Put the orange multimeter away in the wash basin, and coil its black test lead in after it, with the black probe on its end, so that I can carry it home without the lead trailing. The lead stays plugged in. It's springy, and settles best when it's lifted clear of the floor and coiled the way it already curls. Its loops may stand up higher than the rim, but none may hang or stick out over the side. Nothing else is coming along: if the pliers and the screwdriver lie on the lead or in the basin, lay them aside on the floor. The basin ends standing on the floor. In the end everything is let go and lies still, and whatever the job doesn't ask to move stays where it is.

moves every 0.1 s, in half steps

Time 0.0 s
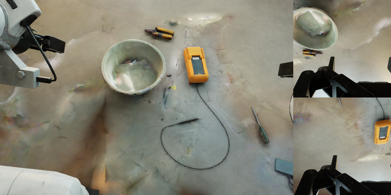C562 R590619327508587549401500517087e550576182 L431619350505587548401497516088e424578199

R490524514496498501500
R482546529492496501500
R472566545488494502500
R468576555486494502500
R465578562486494502500
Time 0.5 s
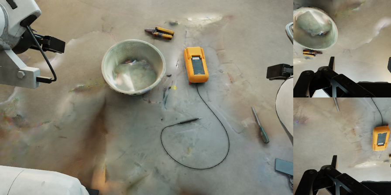C562 R587628331506590544401500513087e552571187 L431619350505587548401497516088e424578199

R465578564486496502500
R465578562486496504500
R465576562484496504500
R467576562484496504500
R467572564486496504500
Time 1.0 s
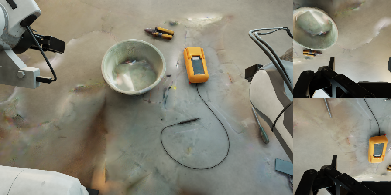C562 R581643340504593536400500509087e557560202 L431619350505587548401497516088e424578199

R466570568486496502500
R466570568486496502500
R466572570486496502500
R466572570484496502500
R466574572484496502500
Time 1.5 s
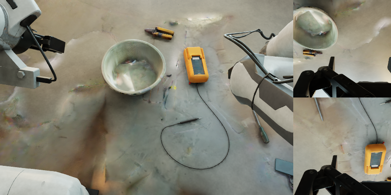C562 R575657348502596527400501505087e560552221 L431619350505587548401497516088e424578199

R464574572486496504500
R464576572486496504500
R464576572486496502500
R464576572486496502500
R464576572486496502500
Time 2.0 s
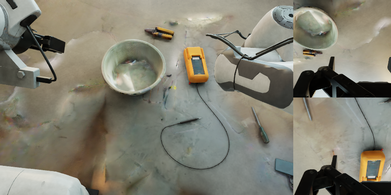C562 R569671357501598518400501500087e561550244 L431619350505587548401497516088e424578199

R464578572486496502500
R464578572486496502500
R464578572486496502500
R462578572486498502500
R466574570488498502500
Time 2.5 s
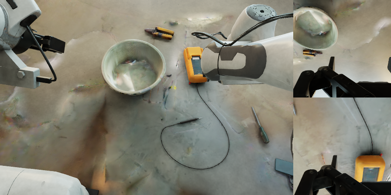C562 R564685366500600509400500496087e562553264 L431619350505587548401497516088e424578199

R469568563490498500500
R474556555490498500500
R482536541494500499500
R487528536494500499500
R488520530
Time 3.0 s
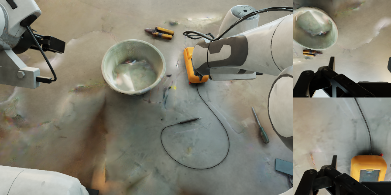C562 R560695373499600504400499494087e561558278 L431619350505587548401497516088e424578199

R490518526494500499500
R489516522494500499500
R489516520494500499500
R491516520
R491514520495500497500
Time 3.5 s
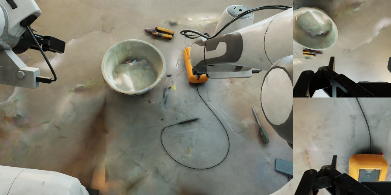C562 R558698376499600502400499494087e561560282 L431619350505587548401497516088e424578199

R491514518493500497500
R492508515
R496504513
R500500510
R499498508
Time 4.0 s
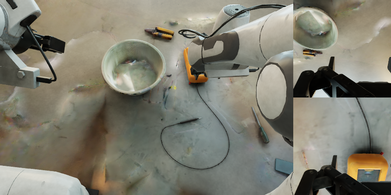C562 R557700377499600501400499493087e561562285 L431619350505587548401497516088e424578199

R501498506
R499498506
hold
hold
hold
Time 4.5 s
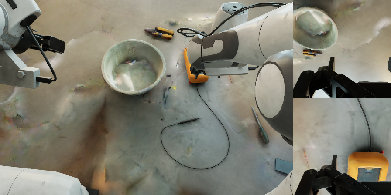C562 R557700378500600500400500494087e561563286 L431619350505587548401497516088e424578199

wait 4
R484520500
R468542503
R467568507
R474586512
R487582532
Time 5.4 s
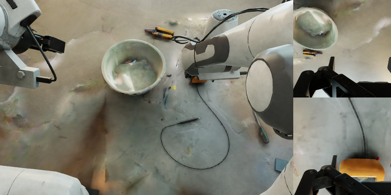C562 R553708377500600498400500493087e559566290 L431619350505587548401497516088e424578199

R496570551
R500542567
R501522573506502501500
R500510567506502501500
R501504546
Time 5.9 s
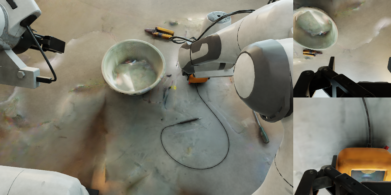C562 R552715387500600500400500494087e559573299 L431619350505587548401497516088e424578199

R503502534
R502502528
R502502526
R502502526
R502502524
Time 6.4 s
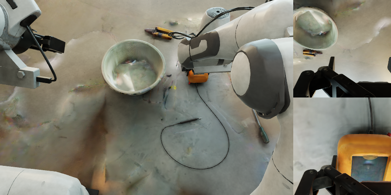C562 R551715392500600500400500494087e559575301 L431619350505587548401497516088e424578199

R502504524
R501504522
R502504516
R501502510
R503502506
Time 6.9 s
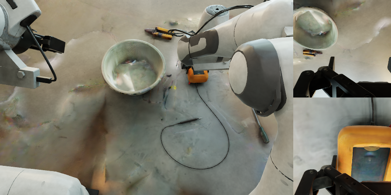C562 R551716395500600500400500494087e559577303 L431619350505587548401497516088e424578199

hold
R502500502500500500460
R502500502500500500460
R502500502500500500460
R502500502500500500460
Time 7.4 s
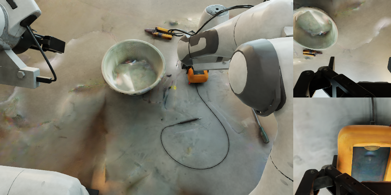C562 R551716395500600500400500494086e559577303 L431619350505587548401497516088e424578199

R502500502500500500460
hold
hold
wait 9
R498456500500490500490
R498410500500478500490
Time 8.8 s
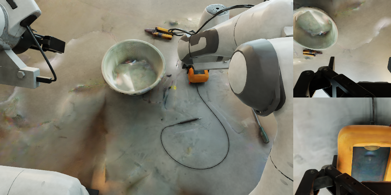C562 R552715395500600500400500492086e559576302 L431619350505587548401497516088e424578199

R498368500500470500490
R497334496502466502490
R484330488502460502490
R473342482502454502490
R454384477503450504490
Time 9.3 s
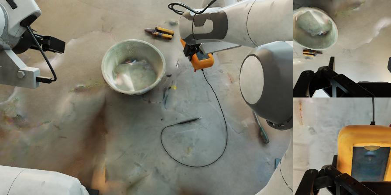C562 R550691397500600500405500470086e559569294 L431619350505587548401497516088e424578199

R442420476505448503490
R432456476505446503490
R427476475505446503490
R425484475507446503490
R426484479509446505490
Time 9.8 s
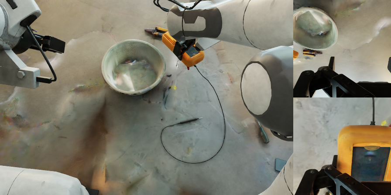C562 R536686395497600501419498441086e557566290 L431619350505587548401497516088e424578199

R427482483509446505490
R427482487511446504490
R426482489511446506490
R424484489511446506490
R424486489509446507490
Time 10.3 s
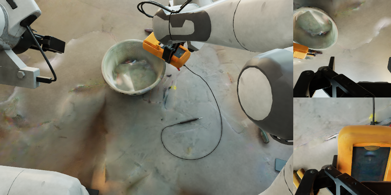C562 R522685393494600502443498418086e556566290 L431619350505587548401497516088e424578199

R422488492509446507490
R420488494507446509490
R419488498507446509490
R417486502508446511490
R416486505508448511490
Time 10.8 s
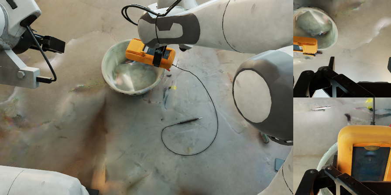C562 R507685391490599501474498403086e554567291 L431619350505587548401497516088e424578199

R420486506506450511490
R428486507503456510490
R440486507503462510490
R460484506503474508490
R466484505501478506490
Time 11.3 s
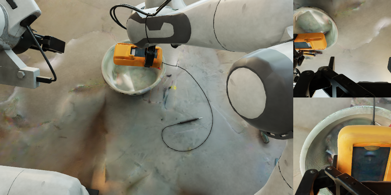C562 R496686391486599500497499400086e553570294 L431619350505587548401497516088e424578199

R470482503501480506490
R470480501501480506490
R470480501501482506490
R472480500501484506490
R472480500501484504490
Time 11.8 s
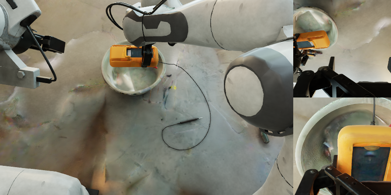C562 R492686391484599498507499400086e552571296 L431619350505587548401497516088e424578199

R472482500501484504490
R478482501503486504490
R484482502503490504490
R490482501503494504490
R492482501
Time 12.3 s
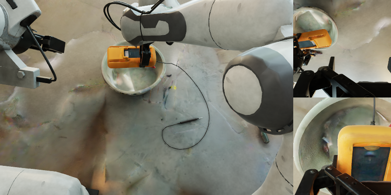C562 R490686391484599497512499401086e552572297 L431619350505587548401497516088e424578199

R492480501
R492480501
R494482501
R498486500
R502492498
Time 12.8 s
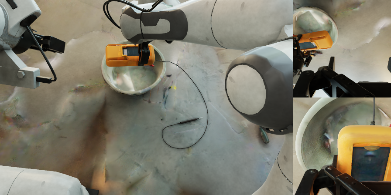C562 R489684391482598498513500401086e553572297 L431619350505587548401497516088e424578199

R504496497
R503498495
R503498495
R503498495
R503498495
R504498497
R504500497
R504500497
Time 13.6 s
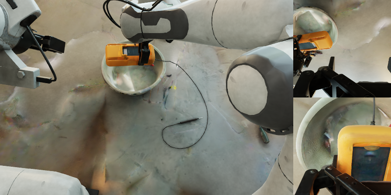C562 R489683391482598498513500401086e553571296 L431619350505587548401497516088e424578199

R504502497
R502502498
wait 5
R496528503
R490558503
R490584503
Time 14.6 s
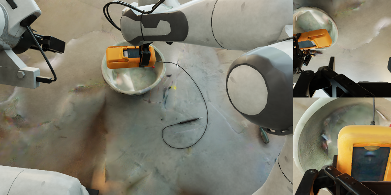C562 R490686390483598497514499401086e553572297 L431619350505587548401497516088e424578199

R487604510
R486586512
R486582514
R488572516
R488568516
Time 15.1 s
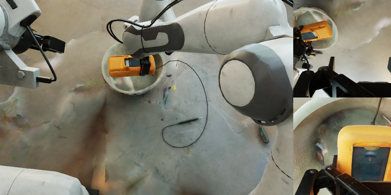C562 R490699389483598497515499401086e552577302 L431619350505587548401497516088e424578199

R488554516
R490552514
R492548515
R494546517
R496544517
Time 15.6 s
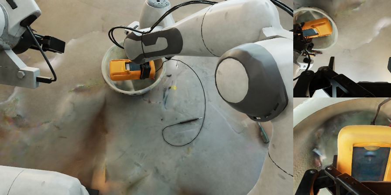C562 R490705389483598497515499401086e552579304 L431619350505587548401497516088e424578199

R496542517
R496540517
R496540515
R496540515
R494534515
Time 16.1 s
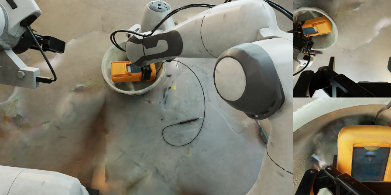C562 R491709389483598497514499401086e552581305 L431619350505587548401497516088e424578199

R492530515
R492524515
R492522515
R492522515502502500514
R492522515
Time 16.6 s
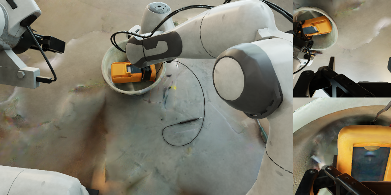C562 R491710390483598497514500401087e552582306 L431619350505587548401497516088e424578199

R492520515
R494516511
R495512509
R495508509
R497506509
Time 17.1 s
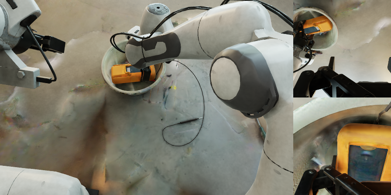C562 R490711390483598497514500401088e551583307 L431619350505587548401497516088e424578199

R497506507
R497506507
R499504504
R499502504
hold
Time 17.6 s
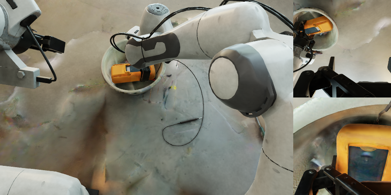C562 R490712391483598498513500401088e551584307 L431619350505587548401497516088e424578199

hold
hold
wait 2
R502462498
R501426496
R501380494
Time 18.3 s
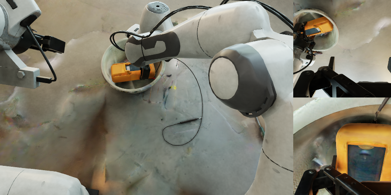C562 R490710394482598499513501401088e551583306 L431619350505587548401497516088e424578199

R504342485
R520340457496498499500
R539358425493498497500
R559410398491496495491
R573454378491494493491
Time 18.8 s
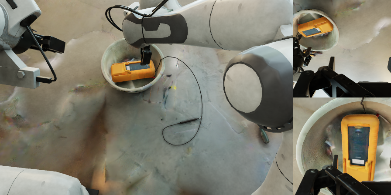C562 R492686393484599502512504401081e553572297 L431619350505587548401497516088e424578199

R577486367491490493489
R579500365493490493500
R577504369495490493492
R578502371497490494500
R576500371499490494493
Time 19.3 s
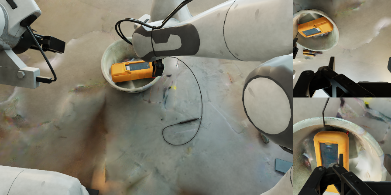C562 R504687378489599499516501401069e555563286 L431619350505587548401497516088e424578199

R578500373499490494500
R580500373499492494491
R580502373499492492495
R582502374499492492492
R580504375501492492500
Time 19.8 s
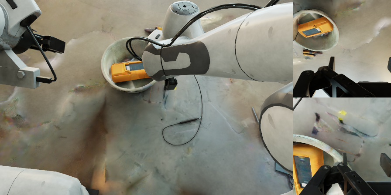C562 R515688364493600499519500402057e556557274 L431619350505587548401497516088e424578199

R580504377501492492492
R582506376501492492495
R583512378501492492491
R585520380501492492495
R569516405501494494500
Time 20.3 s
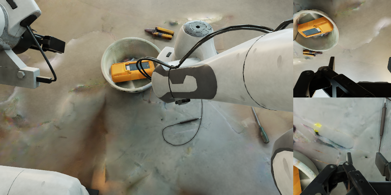C562 R525691349496600500523500403044e555552262 L431619350505587548401497516088e424578199

R562526416501496494500
R556534427499496494500
R552540431
R546532441
R541532451
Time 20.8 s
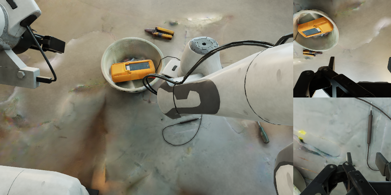C562 R530696342498600500523501403045e555552260 L431619350505587548401497516088e424578199

R534534458
R533536463
R531536465
R529536465
R527534466
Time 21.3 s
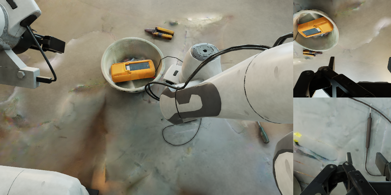C562 R531700341498600501525501403045e555552262 L431619350505587548401497516088e424578199

R527534466
R527532466
R525526466
R525518466
R523514468
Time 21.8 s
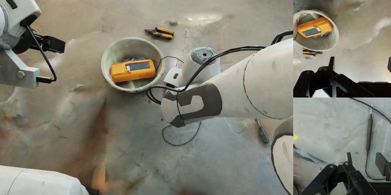C562 R531703341498600501526501403045e556553265 L431619350505587548401497516088e424578199

R523510468
R523510468
R525510468
R522508472
R515502480
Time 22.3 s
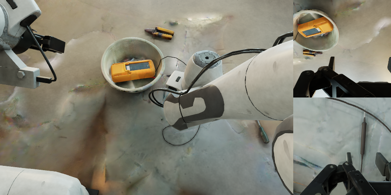C562 R534705338499600499524499403045e556553265 L431619350505587548401497516088e424578199

R506496489
R501492494
R500490498
R500492500
R500496500
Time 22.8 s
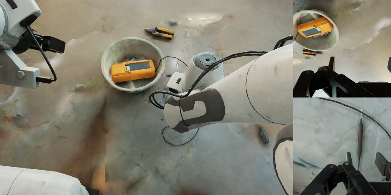C562 R534704337500600500525500403045e556553264 L431619350505587548401497516088e424578199

hold
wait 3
R498518498
R498536498
R498548498500498500500
R498556502
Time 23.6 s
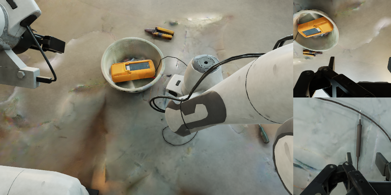C562 R535706336501600500526500403045e557553266 L431619350505587548401497516088e424578199

R499554504
R497548507
R495542507
R491536509
R490532512
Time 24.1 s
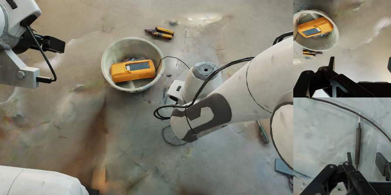C562 R536713335501600500526500404045e559556273 L431619350505587548401497516088e424578199

R490532512
R490530514
R490526514
R492520513
R492516513
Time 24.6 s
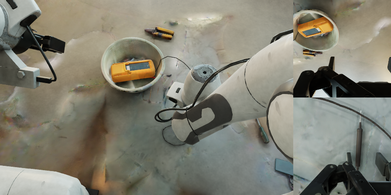C562 R535715335500600499526499403045e559557276 L431619350505587548401497516088e424578199

R492514513
R492514513
R492514513
R494512511500500500460
R495510507500500500460
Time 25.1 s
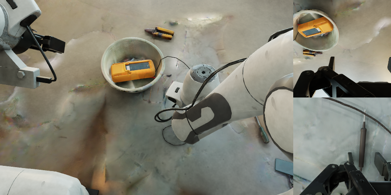C562 R535716336500600500526500403036e559558277 L431619350505587548401497516088e424578199

R497506505500500500460
R500502500500500500468
R501504496498500500477
R501498494498500500486
R501498494498500500492
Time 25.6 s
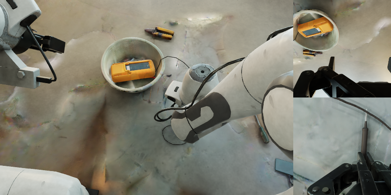C562 R534716337500600501526500403008e559558278 L431619350505587548401497516088e424578199

R501498494498500500492
R501498494498500500492
R501498494
R501498494
R503498493
R503498493
R503498493
R503498493
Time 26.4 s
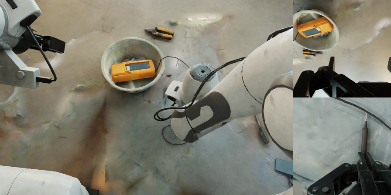C562 R534716337500600500525500403008e559558278 L431619350505587548401497516088e424578199

R503498495
R503498495
R503498495
R503498495
R503498495
R503498495
R503498495
R504498497
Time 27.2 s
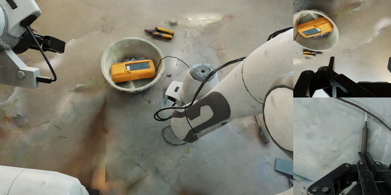C562 R534716336500600499526500403008e559558278 L431619350505587548401497516088e424578199

hold
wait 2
R499498504
R499498504
R499498504
R475474498
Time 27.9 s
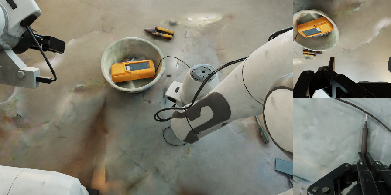C562 R534716336500600499526499403008e558557276 L431619350505587548401497516088e424578199

R452450491502502500493
R454404493502506500493
R469366499504510499493
R480342513506516497493
R484332527507522495492
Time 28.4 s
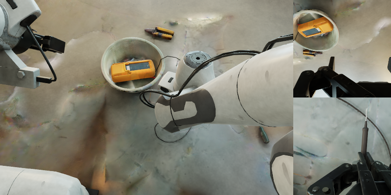C562 R527700335498600498519498402008e554552261 L431619350505587548401497516088e424578199

R468338543505528495493
R450348556506534497493
R432360569504540499493
R420370575502544502493
R413376582500546502493
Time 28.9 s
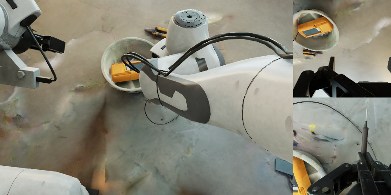C562 R518673344500600501498501400008e550550245 L431619350505587548401497516088e424578199

R414380586498546502493
R413386594498548500493
R415394604498550500493
R421412605498548500493
R427426604498546500493
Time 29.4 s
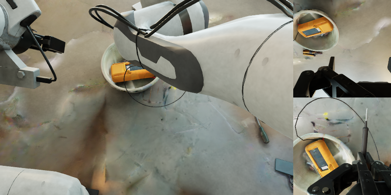C562 R504651356500600501471501404008e550551250 L431619350505587548401497516088e424578199

R434440601498542500492
R438448596498540502493
R437452594498540502493
R437454592498540500493
R435456593498540500493
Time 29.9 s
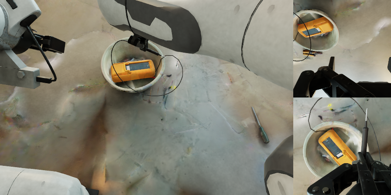C562 R494640368500600501450501414008e552553264 L431619350505587548401497516088e424578199

R433456595498540500493
R434458597498540500493
R436460599498542500493
R438468600500548500493
R441476602500554500493
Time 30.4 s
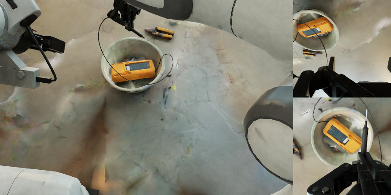C562 R483630379499600500431500427008e550560279 L431619350505587548401497516088e424578199

R450490599500558500493
R456500594500560498493
R466514584500562498493
R473524577500564498493
R480532568500564498493
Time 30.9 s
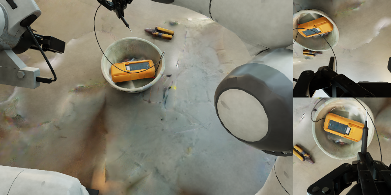C562 R476628389498600499411498455008e545568291 L431619350505587548401497516088e424578199

R487538563501564496493
R494544555501562494493
R497548549503562493493
R503552544503562493493
R504554540503564493493
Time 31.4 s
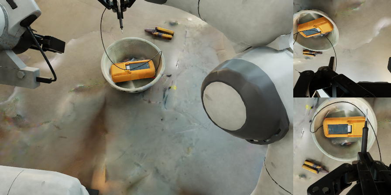C562 R476634394499600498401498489008e542573295 L431619350505587548401497516088e424578199

R502558540505564495493
R500562538507564495493
R501568532507562495493
R502572526507562493493
R505574519505562491493
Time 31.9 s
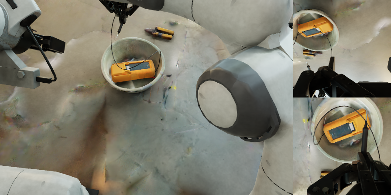C562 R477643397501600499403501524008e541574296 L431619350505587548401497516088e424578199

R506576515505562491493
R508580513506562489493
R507584509506562489493
R511588504506560487493
R512590500504560485493
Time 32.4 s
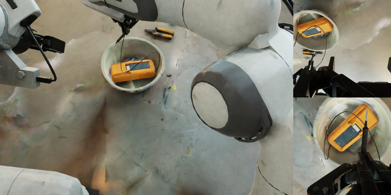C562 R479654395506600497418507557008e539575296 L431619350505587548401497516088e424578199

R514592496504560483493
R513594494503560481493
R515594490503558479493
R514594486503558477493
R517592479500556476493
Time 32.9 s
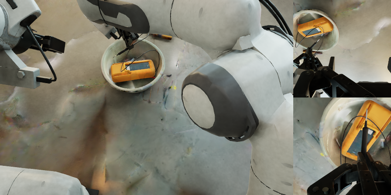C562 R482669390514599491443516581008e536577298 L431619350505587548401497516088e424578199

R518592475498556474493
R521590466496554472493
R522590460494554471493
R522590456492552471493
R519590455490550471493
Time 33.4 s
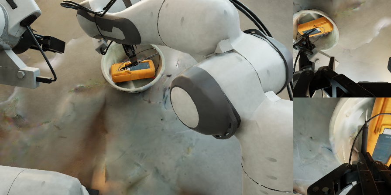C562 R486683381525595479473528592008e533582300 L431619350505587548401497516088e424578199

R514568474493536479493
R510568484497526480493
R507564493501518482493
R503564495503516481493
R500552500504512485493
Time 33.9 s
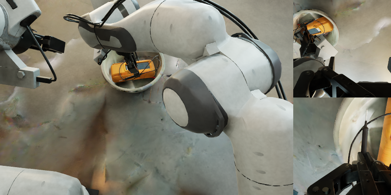C562 R487693375529591471488533593008e530586302 L431619350505587548401497516088e424578199

R501550504506508485493
R503546508506506485493
R504544512508504487493
R504544514508502487493
R504542516508502487493
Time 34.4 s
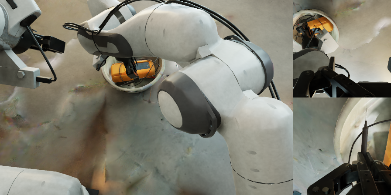C562 R487697373532590470490535593008e528588303 L431619350505587548401497516088e424578199

R505542517510502486493
R505542519510502486493
R503544520510502486493
R501540520510500488493
R501538520509500491493
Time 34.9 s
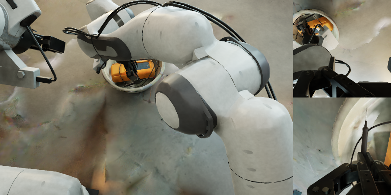C562 R488699373535589471491534594008e527589303 L431619350505587548401497516088e424578199

R499534518509502491493
R499532518509502491493
R499532518509502491493
R499532518509502491493
R498528516507500493493
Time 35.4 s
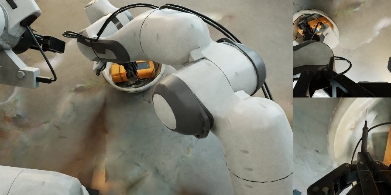C562 R488702374537589472492532594008e526591303 L431619350505587548401497516088e424578199

R498518512505500495493
R497508509
R499500504
R500494502
R500492502
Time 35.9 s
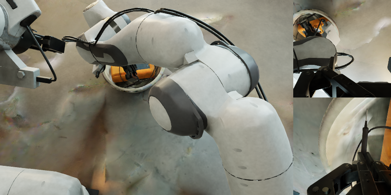C562 R488704375539589474493531595008e524593304 L431619350505587548401497516088e424578199

R502494500
R502494500
R504496497
R504496497
R504496497
R504496497
R504496497
R504496497
R502496498
R502496498
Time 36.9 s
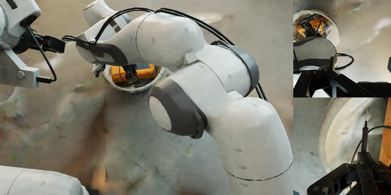C562 R488704375538589474493530595008e524593304 L431619350505587548401497516088e424578199

R502496498
R501498496
R501500496
R501500496
R501500496
R501500496
R501500496
hold
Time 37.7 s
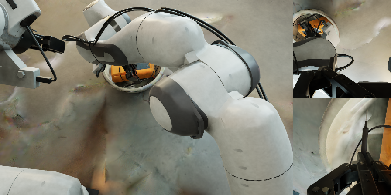C562 R488704375539589474493531595008e524593303 L431619350505587548401497516088e424578199

hold
hold
hold
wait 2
R498500500498500502514
R498500500498500502511
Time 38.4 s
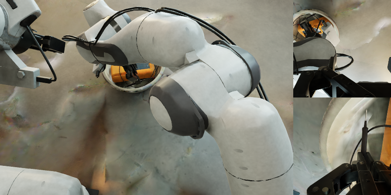C562 R488704375539589474493531595013e525593303 L431619350505587548401497516088e424578199

R498500500498500502509
hold
R496500499
R496500499
hold
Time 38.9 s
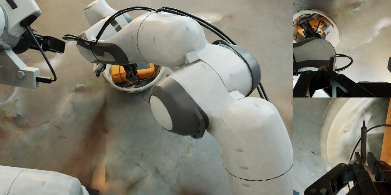C562 R488704375538589474493531595017e525592303 L431619350505587548401497516088e424578199

hold
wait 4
R499474508
R499446518
R497406531
R496378539
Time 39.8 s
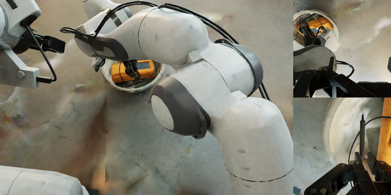C562 R488696377538589474493531595017e525591303 L431619350505587548401497516088e424578199

R494362543502502502500
R494358543505502503500
R495360535512504514500
R496364529517506522500
R502370526521508531500
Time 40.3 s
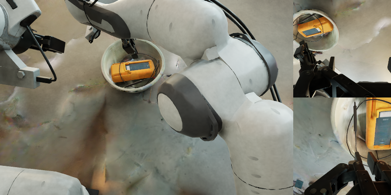C562 R486668385529593478492525597017e529584300 L431619350505587548401497516088e424578199

R508378525524508537500
R513390532523508543528
R516398536519508546528
R517406544517506546540
R516412552517506546537
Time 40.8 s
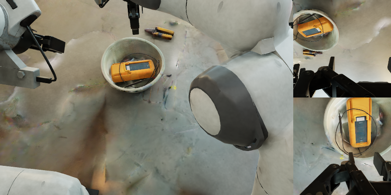C562 R487644393500600490492510599042e540571292 L431619350505587548401497516088e424578199

R513414559515504546540
R509416561515502546540
R505446544511502533533
R500474528507502517524
R492498513503500508516
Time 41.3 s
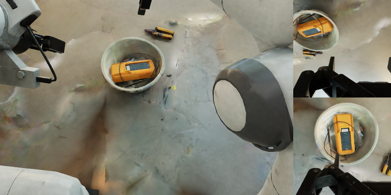C562 R491631401477597497492501600084e547567290 L431619350505587548401497516088e424578199

R485508508502500502508
R487510508
R493512509
R497512509
R499512508
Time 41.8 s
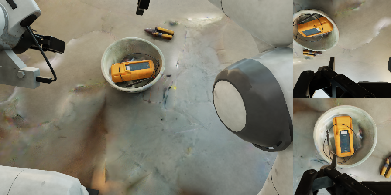C562 R489631402476597498492500600088e547567290 L431619350505587548401497516088e424578199

R499508506
R501504504
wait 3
R500496502
R502496502
R502496502
R502496502
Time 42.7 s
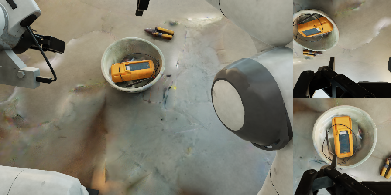C562 R489632402476597498492500600088e547567290 L431619350505587548401497516088e424578199

hold
hold
hold
hold
hold
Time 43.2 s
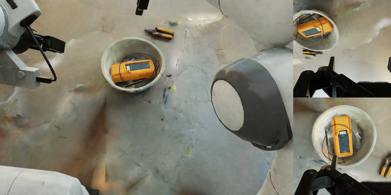C562 R489632402476597498493500600088e547567290 L431619350505587548401497516088e424578199

hold
hold
hold
hold
hold
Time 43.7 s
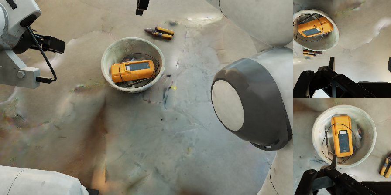C562 R489632402476597499493500600088e547567290 L431619350505587548401497516088e424578199

hold
hold
hold
hold
hold
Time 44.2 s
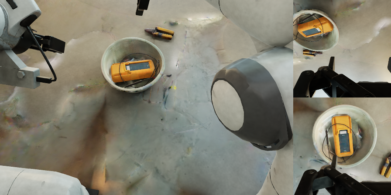C562 R489632402476597498492500600088e547567290 L431619350505587548401497516088e424578199

done
